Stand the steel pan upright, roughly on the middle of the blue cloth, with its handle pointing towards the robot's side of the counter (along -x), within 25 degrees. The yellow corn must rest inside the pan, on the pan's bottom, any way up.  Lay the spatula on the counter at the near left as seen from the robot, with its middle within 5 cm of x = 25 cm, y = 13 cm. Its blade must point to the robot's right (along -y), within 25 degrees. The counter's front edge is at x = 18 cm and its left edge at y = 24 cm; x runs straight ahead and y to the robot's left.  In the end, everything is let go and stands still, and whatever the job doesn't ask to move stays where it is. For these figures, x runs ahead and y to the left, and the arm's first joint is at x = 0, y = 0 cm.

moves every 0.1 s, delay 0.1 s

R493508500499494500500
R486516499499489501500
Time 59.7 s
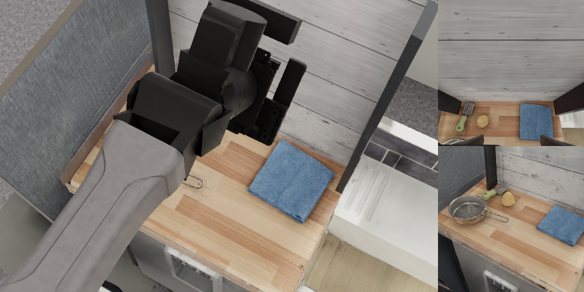C564 R508661341535569563588500452075

R477526498498478501491
R470537497495470502491
R460548497494462502490
R453555498494457502494
R451557497494455501488
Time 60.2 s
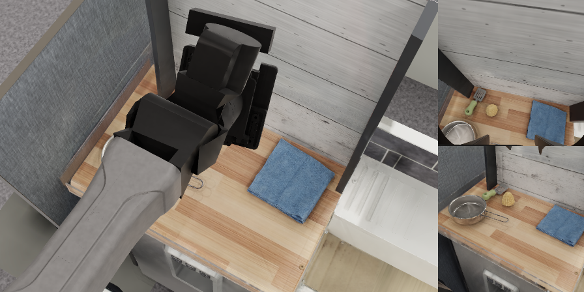C564 R500670340517571568597500476057

R452553499495453500494
R455551501498458499493
R458555502498463500500
R467555502497473501500
R478549503497482501500
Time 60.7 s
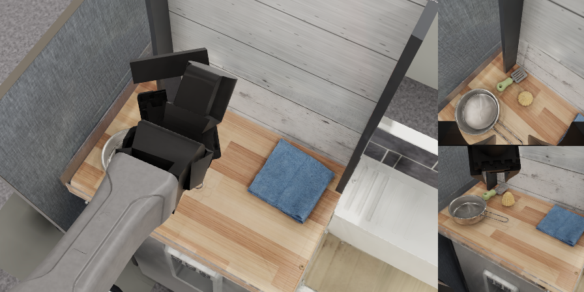C564 R485688339484575565597500523044

R489532503499490500500
R493519502500494500500
R495513500500495500500
R494513497499496501500
R493515494497496502500
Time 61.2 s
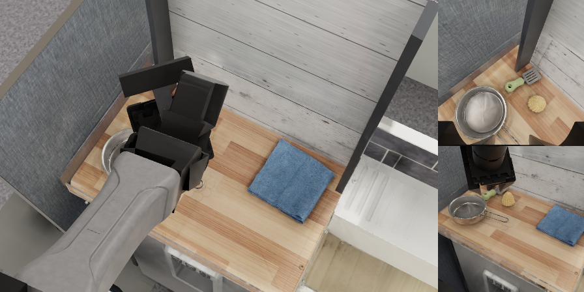C564 R482694341479574564595499532045

R493516493496497502500
R493514493496497502500
R495510495497498502500
R498505498
hold
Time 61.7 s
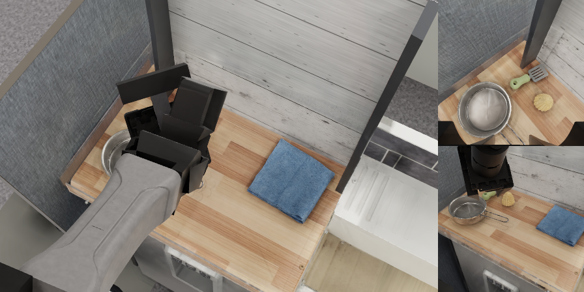C564 R481698340476575562594501535045

hold
hold
hold
R496504510
R491509520
R487517531
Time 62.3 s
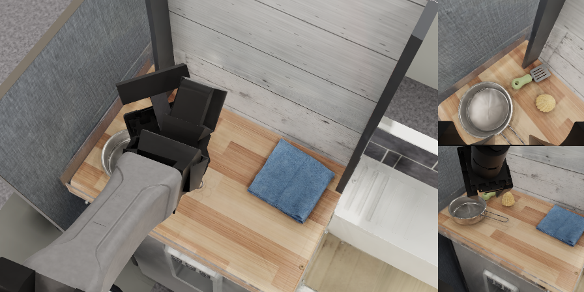C564 R480699341474575560593502537045

R488521539501504499500
R496521534503506498500
R502519528504507497500
R507513520505507497500
R507514513504506498500
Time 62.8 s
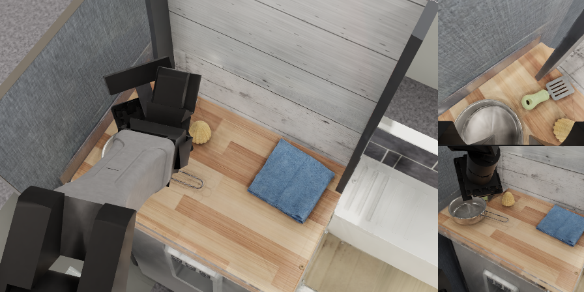C564 R473710349472577558592504540045

R505512508502505498500
R504510506502504498500
R504505506501504498500
R504502505501504499500
R504500504501504499500
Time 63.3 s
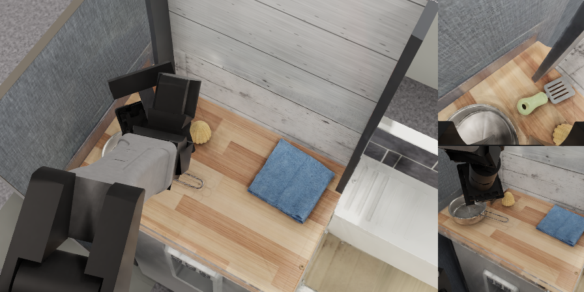C564 R474714351473576560592502539045

R503500502500504499500
R503500502500504499500
R503501501499504499500
R502501500499504500500
R502501500
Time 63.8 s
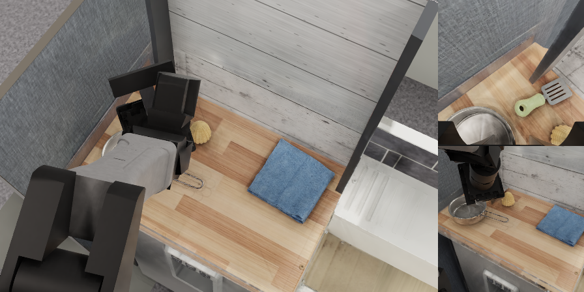C564 R474714352475575561593501537045

hold
hold
hold
hold
hold
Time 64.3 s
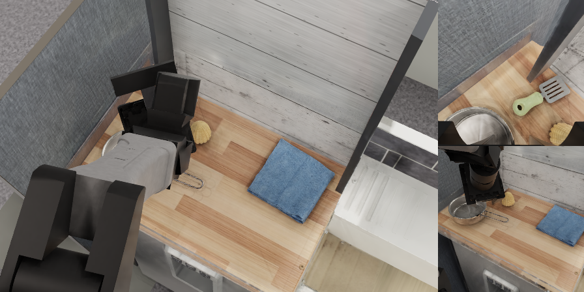C564 R475714352476576561594501535045

R500500500501499500460
R500499500501499500460
R500500500500499500470
R499500500500499500492
hold
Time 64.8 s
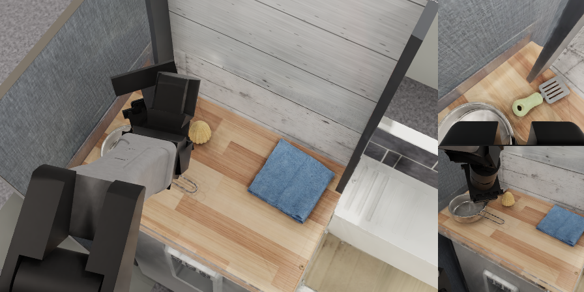C564 R475714352476575561594501535005

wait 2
R501488499
R503476498
R504466497
R503457499
R503462501
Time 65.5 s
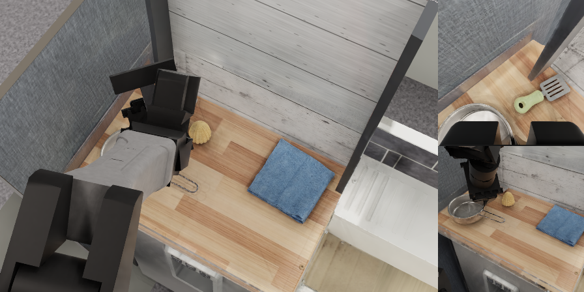C564 R475712351476577559594502535005

R502473500
R500484497
R500488497
R501487499
R501486502
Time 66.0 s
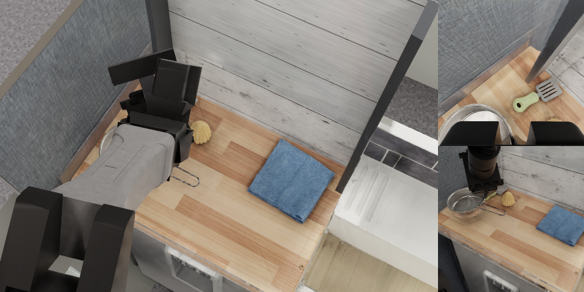C564 R475707351476577559594502535005

R501487504503500500496
R500492504
R500498502
hold
R500502499
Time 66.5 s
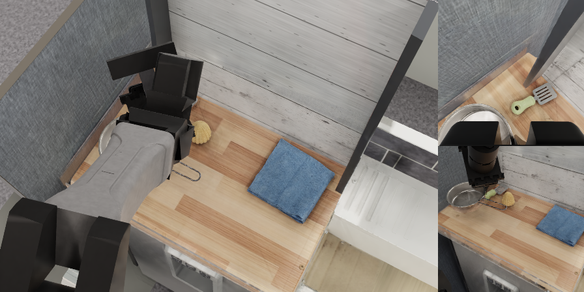C564 R476703352476575561593501536005

R500502500
R500502499
hold
R500502500
R499502500
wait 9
R508502497500507500496
R515502494500513500496
R535502484500523499496
R554500476501532498496
R562496476502539497496
R559493480504541496496
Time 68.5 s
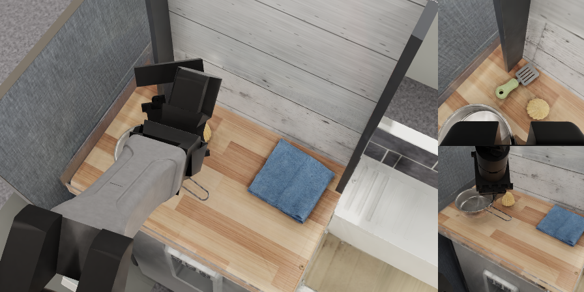C564 R485705346488578562599504513004

R553494483504542496496
R551496482503543496496
R552496481503544496496
R551495482503545496496
R551495481503545496496
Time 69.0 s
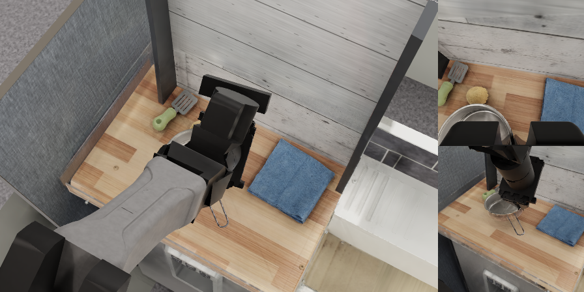C564 R501705339518578560595502468004

R550496480503546496496
R550498480502546496496
R551499482502546496496
R550499485502542496496
R548498485503539495496
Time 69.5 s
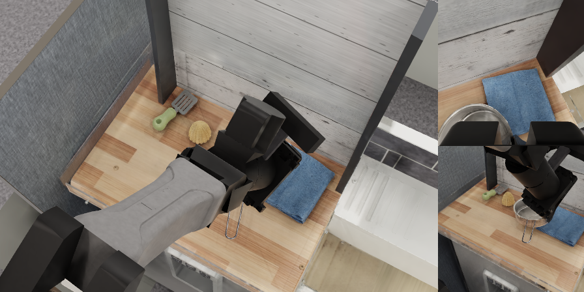C564 R518707331549579538561500421004

R541502486502529495496
R535506487502521496496
R525508493502513496496
R520507499503509495496
R515505503502506495496
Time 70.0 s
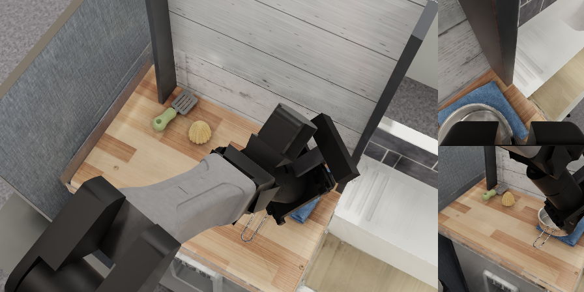C564 R529711326559578521534500406005

R511507501501505496496
R508506498500504497496
R506505497499503497496
R505504496498502498496
R504504495498502498496
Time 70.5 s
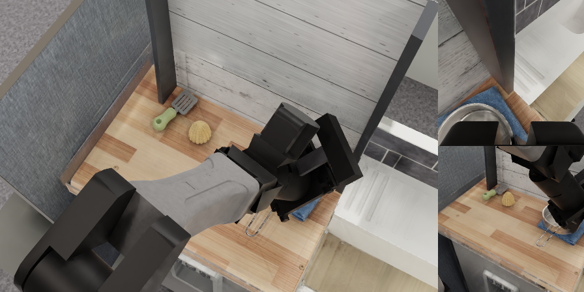C564 R531711328561576522531502405005

R504504495498502498496
R504504495498502498496
R503505495
R501505495
R500505495
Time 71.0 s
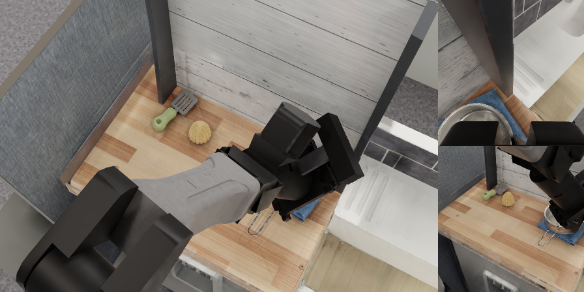C564 R533711328563575521530501405005

R499504495
R498503495
R498503496
R498502496
R499501497
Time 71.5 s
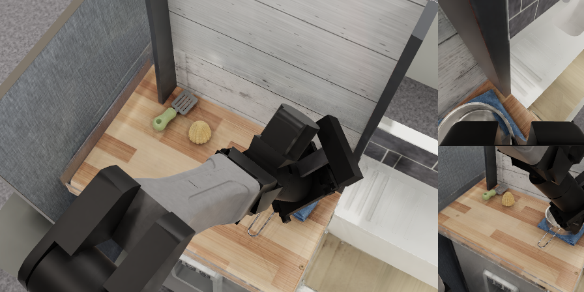C564 R533712328563575520529501404005

R499501498
R498501498
R498501499
R498501499
R498501499
R498501499
R498501499
R498501499
R498501499
R498501499
R498501499
R498501499499499501526
R499501499499499501526
R499500500500499501523
R502498503
R503497505
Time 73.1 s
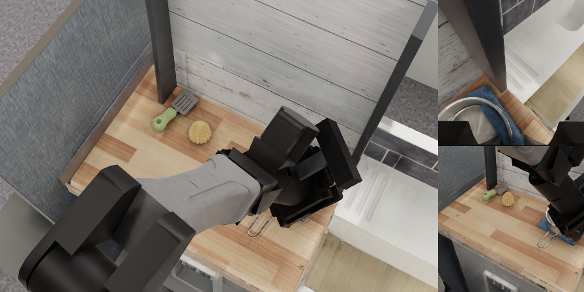C564 R532713326562577518529498404031

R503497505503500499500
R503497505503500498500
R499484505503498499500
R495471504503497499500
R479456511503490498500
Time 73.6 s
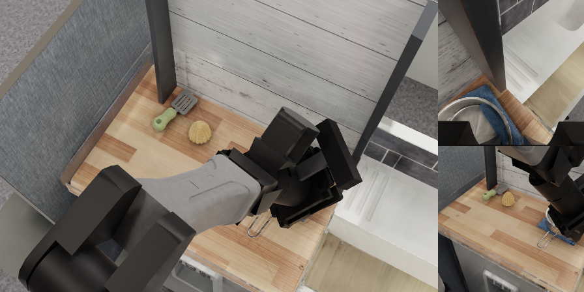C564 R532713325562577517529498404031

R466443519504485498500
R455447530504474498509
R450459534503465499509
R452475528501467500510
R455484524500470501500
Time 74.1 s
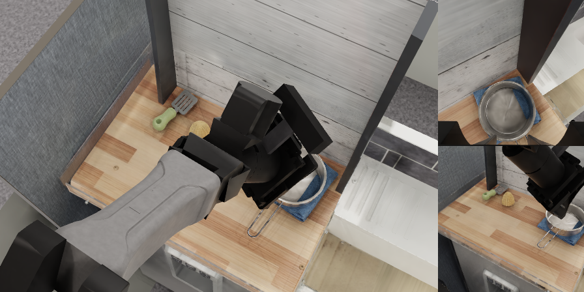C564 R520699331559574532548500412041

R467489517501474500500
R478492510501475500500
R478492510502477500500
R474492514502478500500
R464491523504472500512
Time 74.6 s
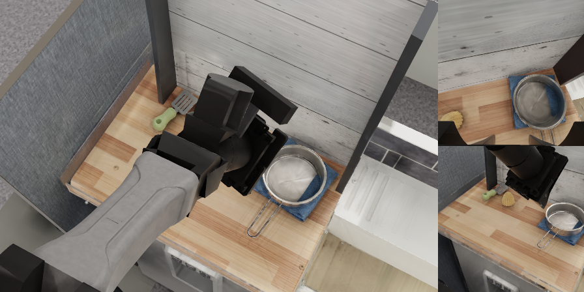C564 R509698336544576548575498434044

R455491528504466500512
R449494532505465500509
R449496534506466499500
R462504530506475499500
R475512526506484499500
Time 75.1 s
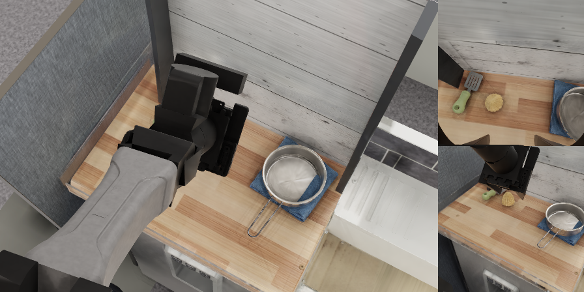C564 R495698343524577559593499463059

R489510518505492500500
R494503513505495500500
R496493514506496499500
R497490514507497499500
R497492512506497499500
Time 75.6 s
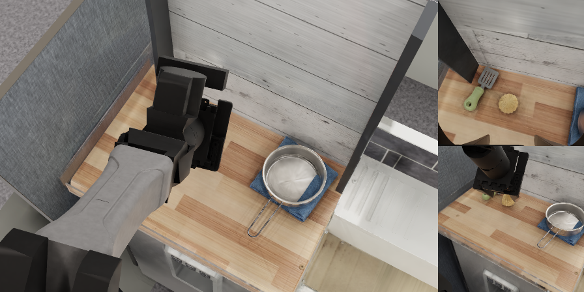C564 R489703346517577562597499474059

R496492511505497500500
R496493509504498500500
R497495506503499500500
R499496504
R500497502
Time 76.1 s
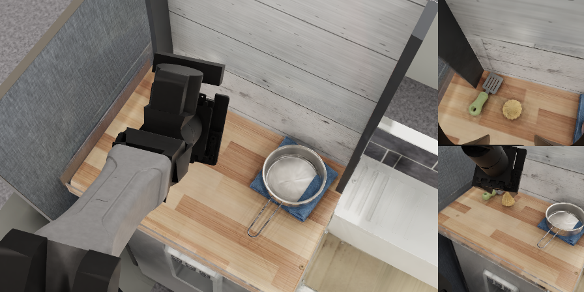C564 R488702349516574565597500477059

R501498501
hold
hold
R504506512
R507513523
R509523530
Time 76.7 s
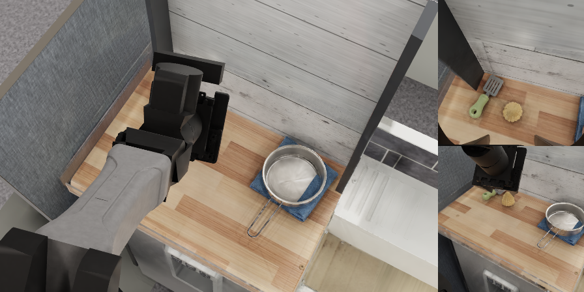C564 R489703350516574566597500477059

R509526532
R507521527503500499500
R506515522505500499500
R505508518505500499500
R504507514504500499500
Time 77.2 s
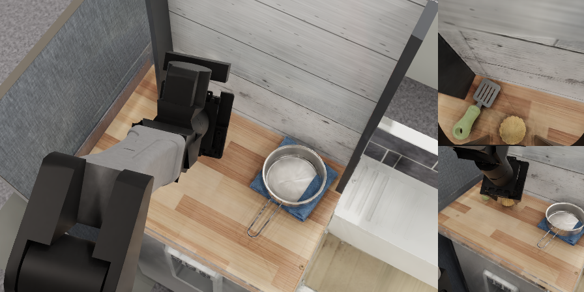C564 R490714357515575564597500477059

R502506508
R501505505
R501504502
R501504501
R500505500
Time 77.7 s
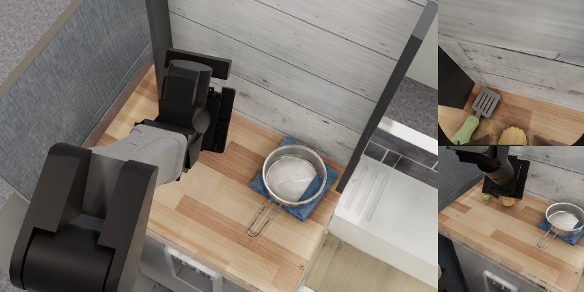C564 R491714360516573567597500477059

R500505500
R500505500
R500503500
hold
hold
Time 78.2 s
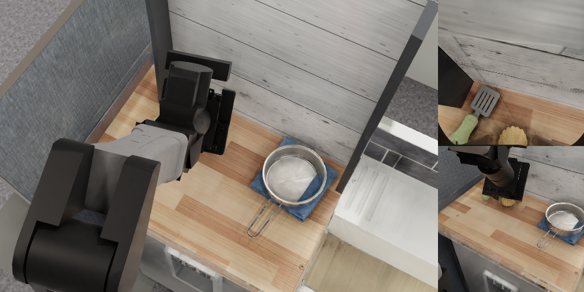C564 R491716359515574566597500477059

hold
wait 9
R500499501501500500460
R500499500501500500460
R500500500500500500473
R500500499500500500488
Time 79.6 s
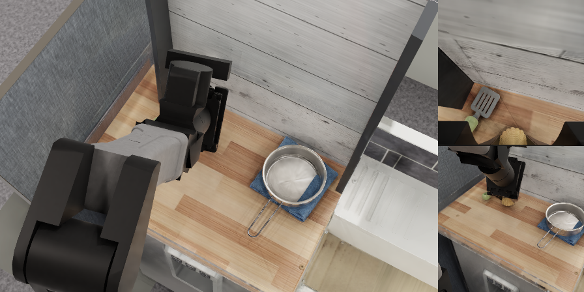C564 R491715360515573566597500477032

R500500499500500500488
R500500499500500500488
R502489499
R503478498
R504470497
R504463495
R502472494
R501485490
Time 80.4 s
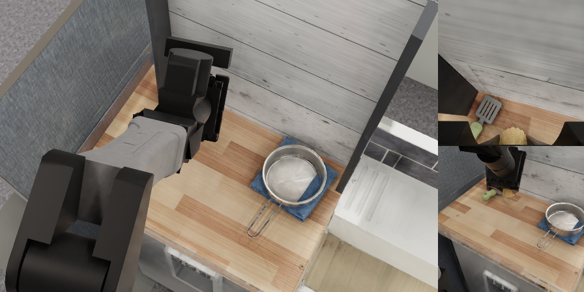C564 R492708362516571569597501477031

R500498487495500501490
R500502485495500501490
R501500488496500501490
R501499489497500500490
R501498491
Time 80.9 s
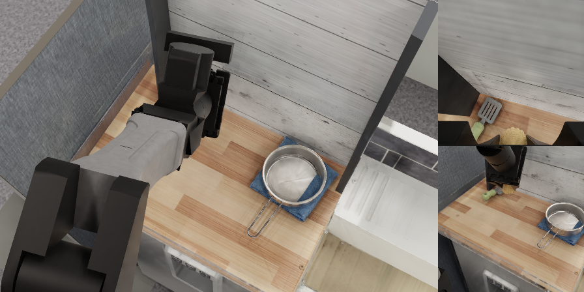C564 R492706361515572567597501477031

R500498494
R500499496
R500502497
R500503498
R500502499
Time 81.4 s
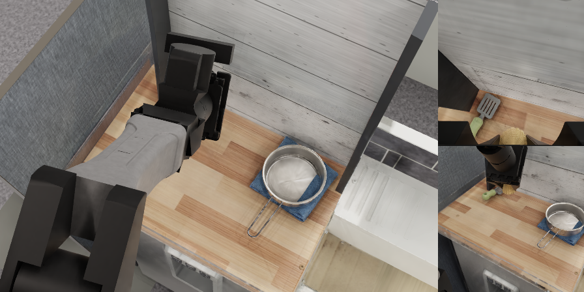C564 R492705360515573567597500477031

R500502499
R500502499
R499502499
R499502499
R500502499
R499502499
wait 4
R502491492500501500490
R504483484500502500490
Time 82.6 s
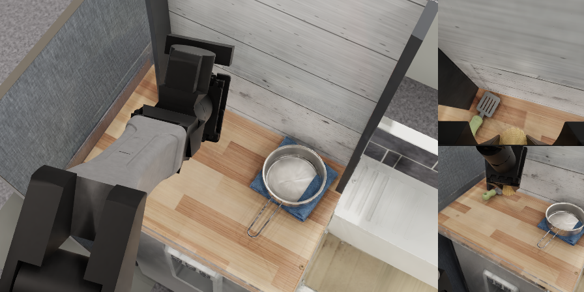C564 R492706359515573566597500477031

R517472471500504500490
R528466462500506500490
R541475462498507501490
R545486466496507502490
R537497478495505502490
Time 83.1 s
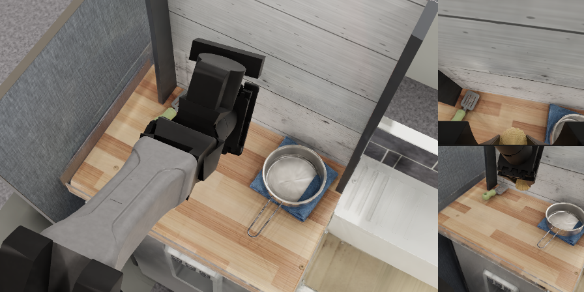C564 R504694348523571567594500467031

R529498489497502502490
R525498499499501501490
R525500502499501501490
R536507499499504501490
R547512498500506501490
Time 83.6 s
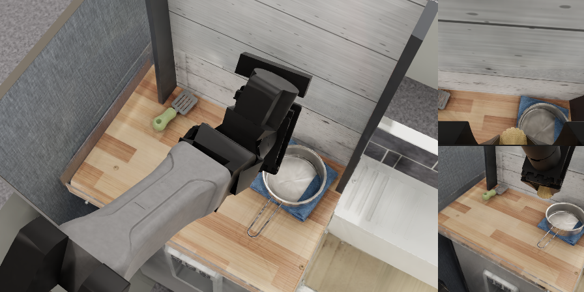C564 R515694343527573563592500460031

R546523499500505500490
R542528504502502498490
R528525511504499497490
R519522514505498496490
R512519512505498496490
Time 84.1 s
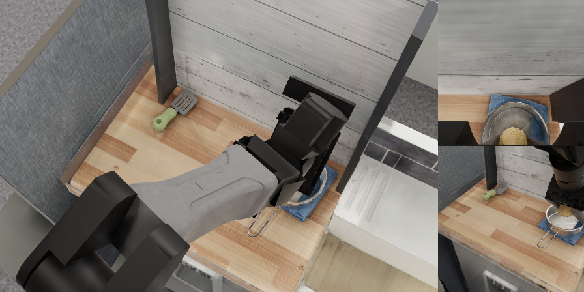C564 R528705339529576557588502453031

R509518510504498497490
R508515509503498497490
R508512508503499497490
R508508507503499498490
R507506507
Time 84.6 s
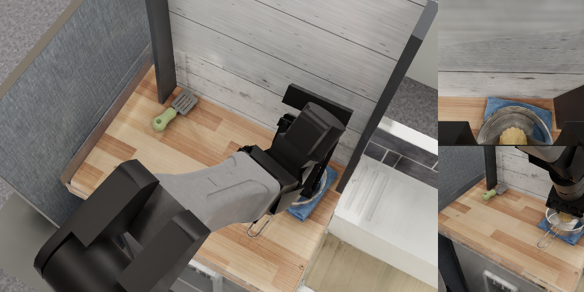C564 R529711340530575559589501454031

R506505506
R505505505
R505505505
R505505504
R504505503
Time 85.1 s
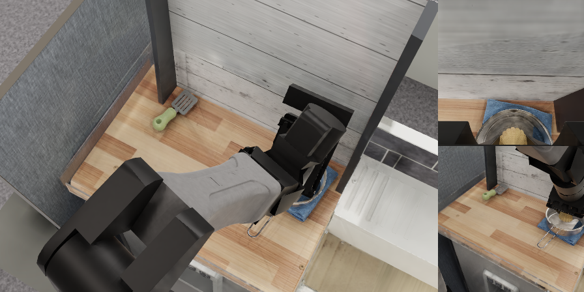C564 R530711341530574560589501454031

R503501503
R503499503
R502498502
hold
hold
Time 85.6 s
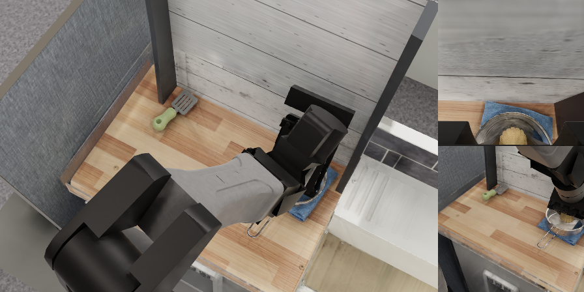C564 R531712341530573561589501455031

hold
R500499500500500500514
R500499500500500500514
R500499500500500500512
R500499500
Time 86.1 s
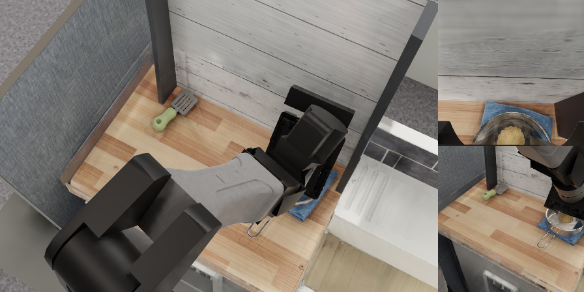C564 R531712341530573561589501455046

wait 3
R499487498
R497474495
R484459495500501499500
R471445496
R449448502503503497500
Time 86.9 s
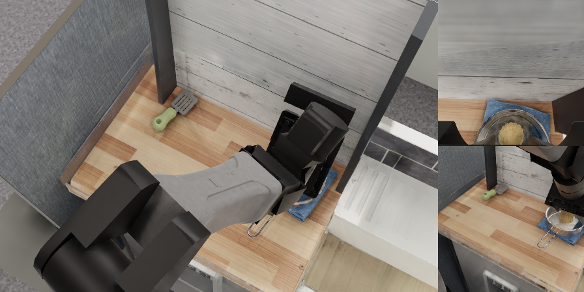C564 R529707340530573561589501455044

R431461507503506498500
R426483506502508501500
R431504498499512504500
R452514490497515504500
R467513488498516502500
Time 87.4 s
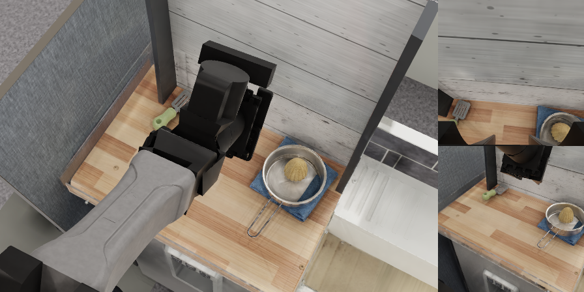C564 R506691349531564570592500460044

R472508491500515500505
R469504495501513499505
R454505502503512498500
R445506505505513497500
R446512506505514497500
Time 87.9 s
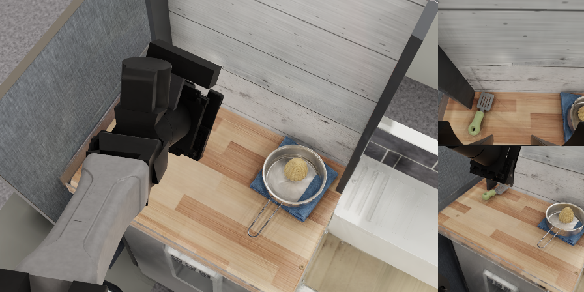C564 R486694351536564568589500454049

R454517506503515498500
R478522505503516498500
R494517507505514498500
R503504508507512499500
R504497507508509500500
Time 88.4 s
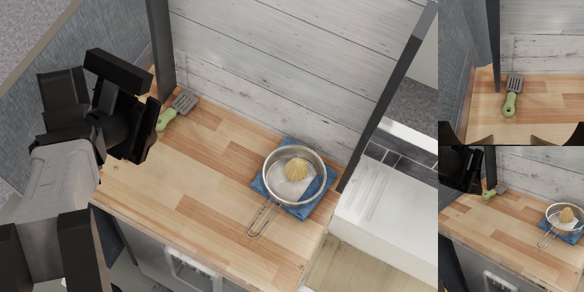C564 R469703353542564564586496448049

R503495505506506500500
R502496503505505500500
R501497502504504500500
R501497501504504500500
R501499501503503500500
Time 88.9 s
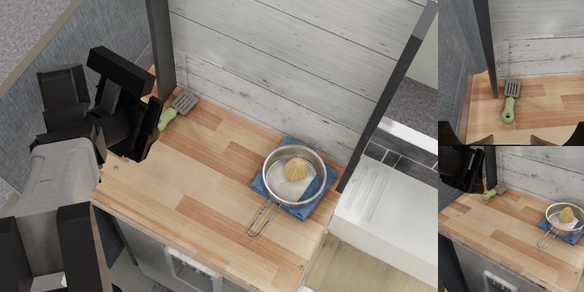C564 R470702354545561565583498444049

hold
hold
R499502498
R500503497
R500503497
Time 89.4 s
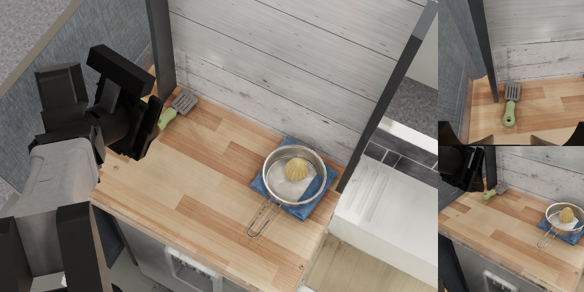C564 R470701355546559566581500442049

R500503497
R500501498
hold
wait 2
R506500511499503500500
R513501522499506500500
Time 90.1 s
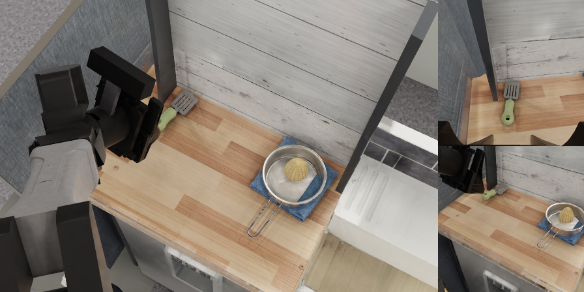C564 R470702354547560565581500442049

R518506532499510500500
R522507539502513500500
R517513530503510500500
R511519520504506500500
R506517513504503500500
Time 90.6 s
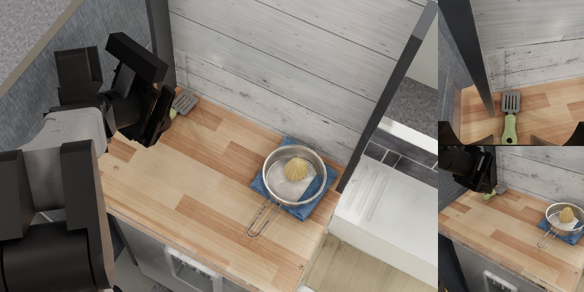C564 R474709363553562558576496435049

R504515511505503501500
R505513507504503501500
R505512505503502500500
R505507504502502500500
R505503504502502500500
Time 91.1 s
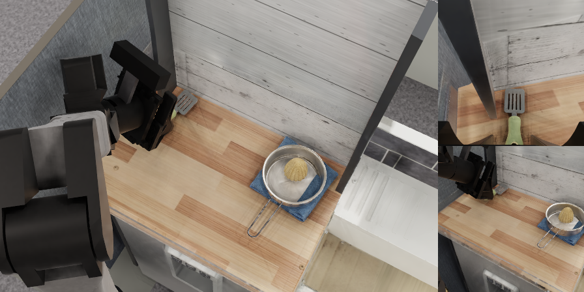C564 R474715365553561559575498434049

R505501504
R505501503
R505501502
R505502502
R505502501
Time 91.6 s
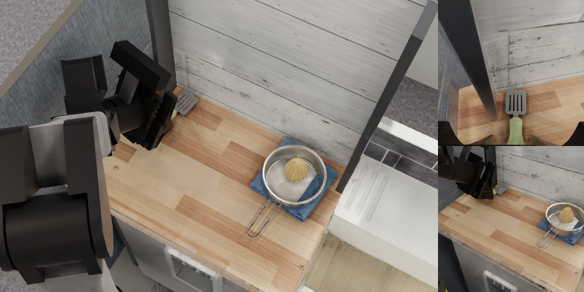C564 R474715365553560560575499434049

R504501501
R502499502
R500498502
R499499502
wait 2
R499499501
R499498501
R500498502
R500498501
R499498501
R499498501
R500498501
R500499501
R500498501
R500498501
R500499501
R500499501
R500499501501500500460
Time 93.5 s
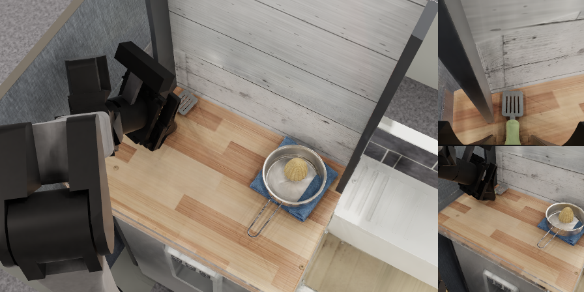C564 R476716365554560558574499433049

R500499501500500500460
R499499501500500500472
R500499501500500500488
R500499501500500500488
R500500500500500500488
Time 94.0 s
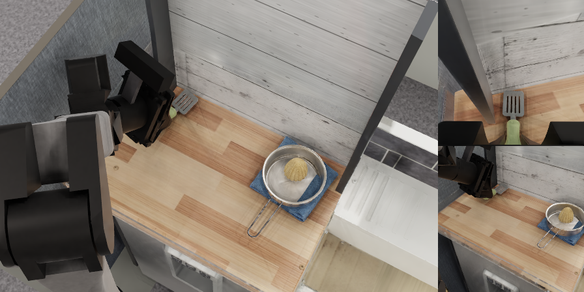C564 R476716366554560559574499433019

R499490499
R498481497
R498473495
R498468493
R499476492
R500487491
R500498489496500499490
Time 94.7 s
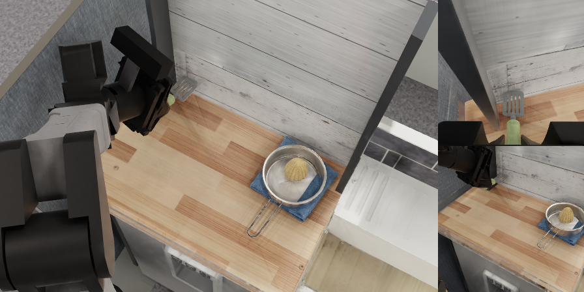C564 R475707367554558561574502433019

R500501489496500499490
R500500491497500500490
R499499492
R499499492
R499498495
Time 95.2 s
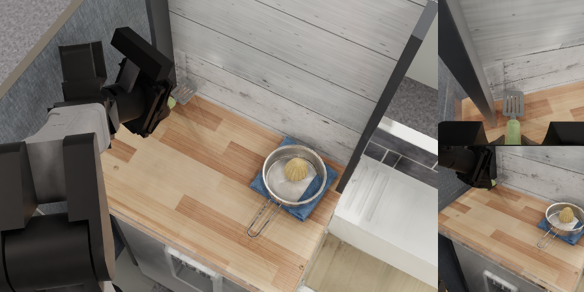C564 R476707365554560559574500432019

R499499497
R499501498
R499503498
R500503498
R500502499
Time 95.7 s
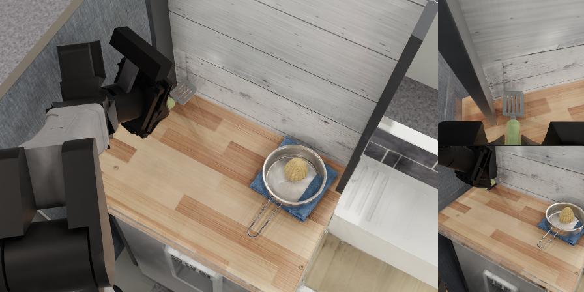C564 R475706365554560559574500432019

R501502499
R501502499
R501502499
R500502499
R500502499
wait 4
R503497489497504502490
R505492478495508505490
R506487460491517510490
R504480450489524514490
R500482455489533517490
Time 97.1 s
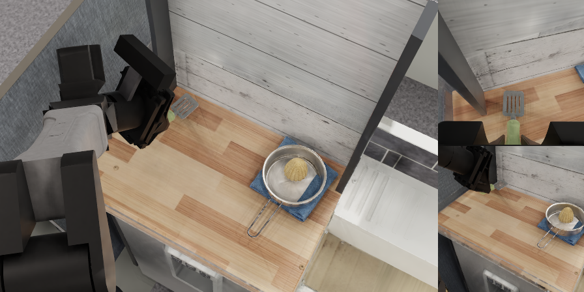C564 R476705357556566550568499427019

R497487462490539518490
R493496467491538517490
R491505468490536517490
R491511471490534516490
R492509478492533516490
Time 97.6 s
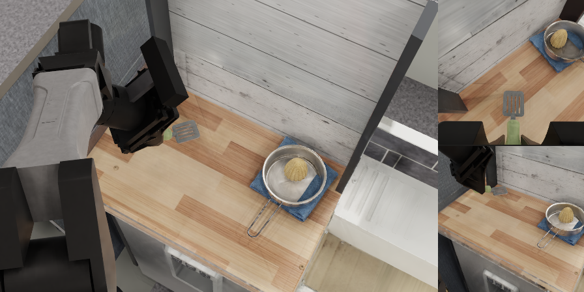C564 R474699348557579522533503406019

R489507483495535516490
R485507485497538518490
R482513485499538518490
R480517486500538518490
R481524490500529513490
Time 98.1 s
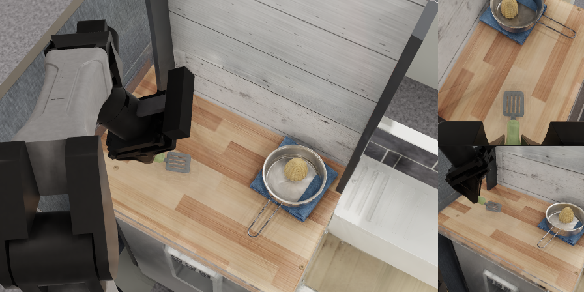C564 R471701342546589498492503400019

R482531492499521510490
R486534493497513507490
R488531498498509505490
R490523507501506504490
R491518511503504504490
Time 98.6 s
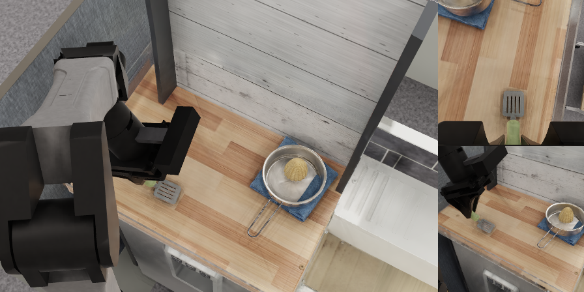C564 R468709337539591486470498405019

R492515510503503504490
R492514510503502504490
R493512509502501504490
R493511509501501504490
R493511509501501504490
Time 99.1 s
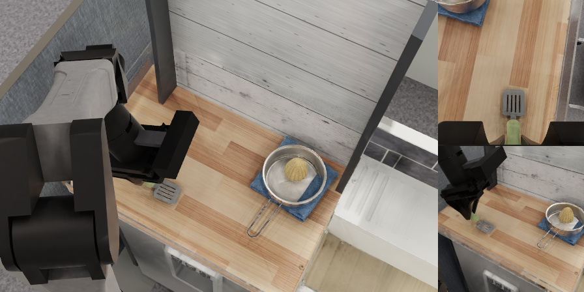C564 R468711337538591486468499405019

R493511508501501504490
R494508508502501503490
R496504506
R497501505
R499501502
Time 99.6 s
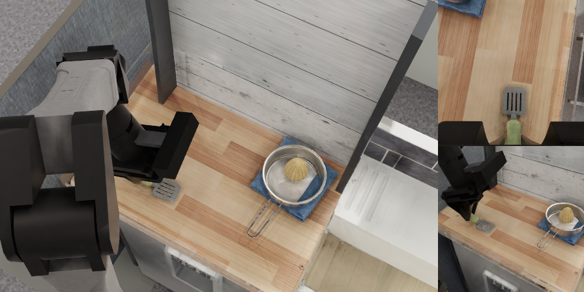C564 R466713339536593487467499406019

hold
hold
hold
R500500499499500500524
R500500499499500500524
R500500499499500500521
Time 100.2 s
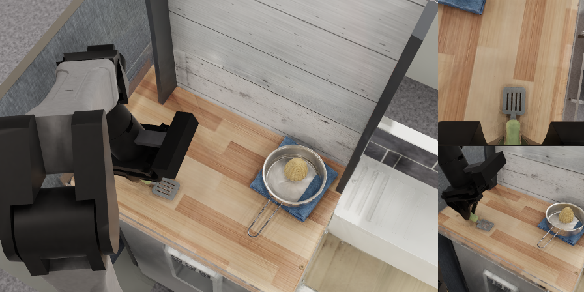C564 R466713340535593487467500406021

R501498499
R501498499
R501498499
R501487499
R501476499
R501460500
R501446500
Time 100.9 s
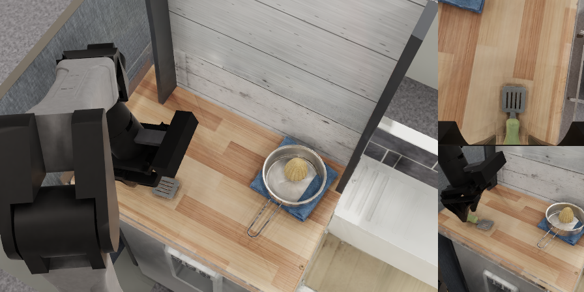C564 R466712340534593486466499406043

R501444497
R502448492
R502465487
R502479486497499499500
R502486488
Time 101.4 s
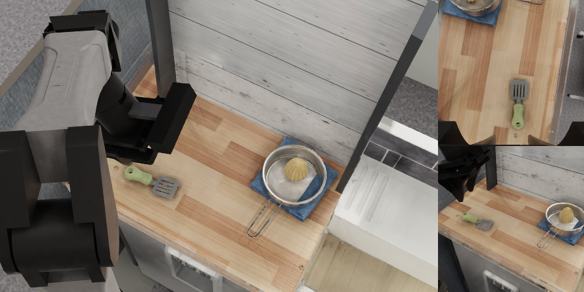C564 R465699343534593488466500406043

R502487492
R501487494
R501487495
R501488496
R501490499
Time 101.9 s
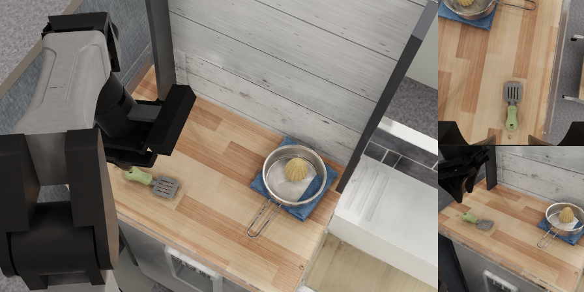C564 R466698340534593486467498406043

R502495500
hold
hold
hold
hold
hold
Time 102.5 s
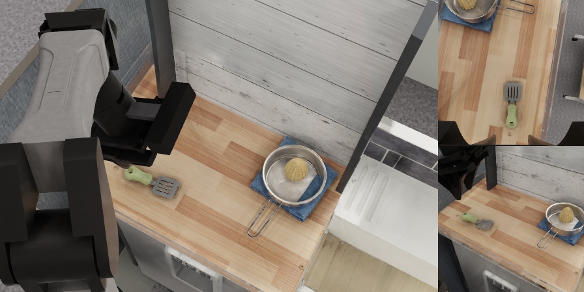C564 R466695340534593487467500406043

hold
hold
hold
hold
hold
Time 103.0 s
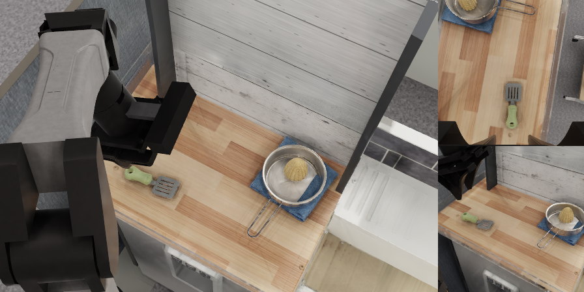C564 R466695340535593487467500406043

hold
hold
hold
hold
hold
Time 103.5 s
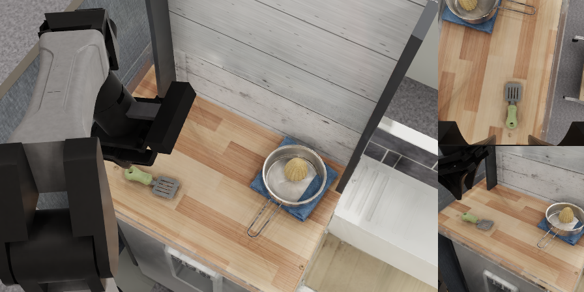C564 R466695340535593487467500406043

done
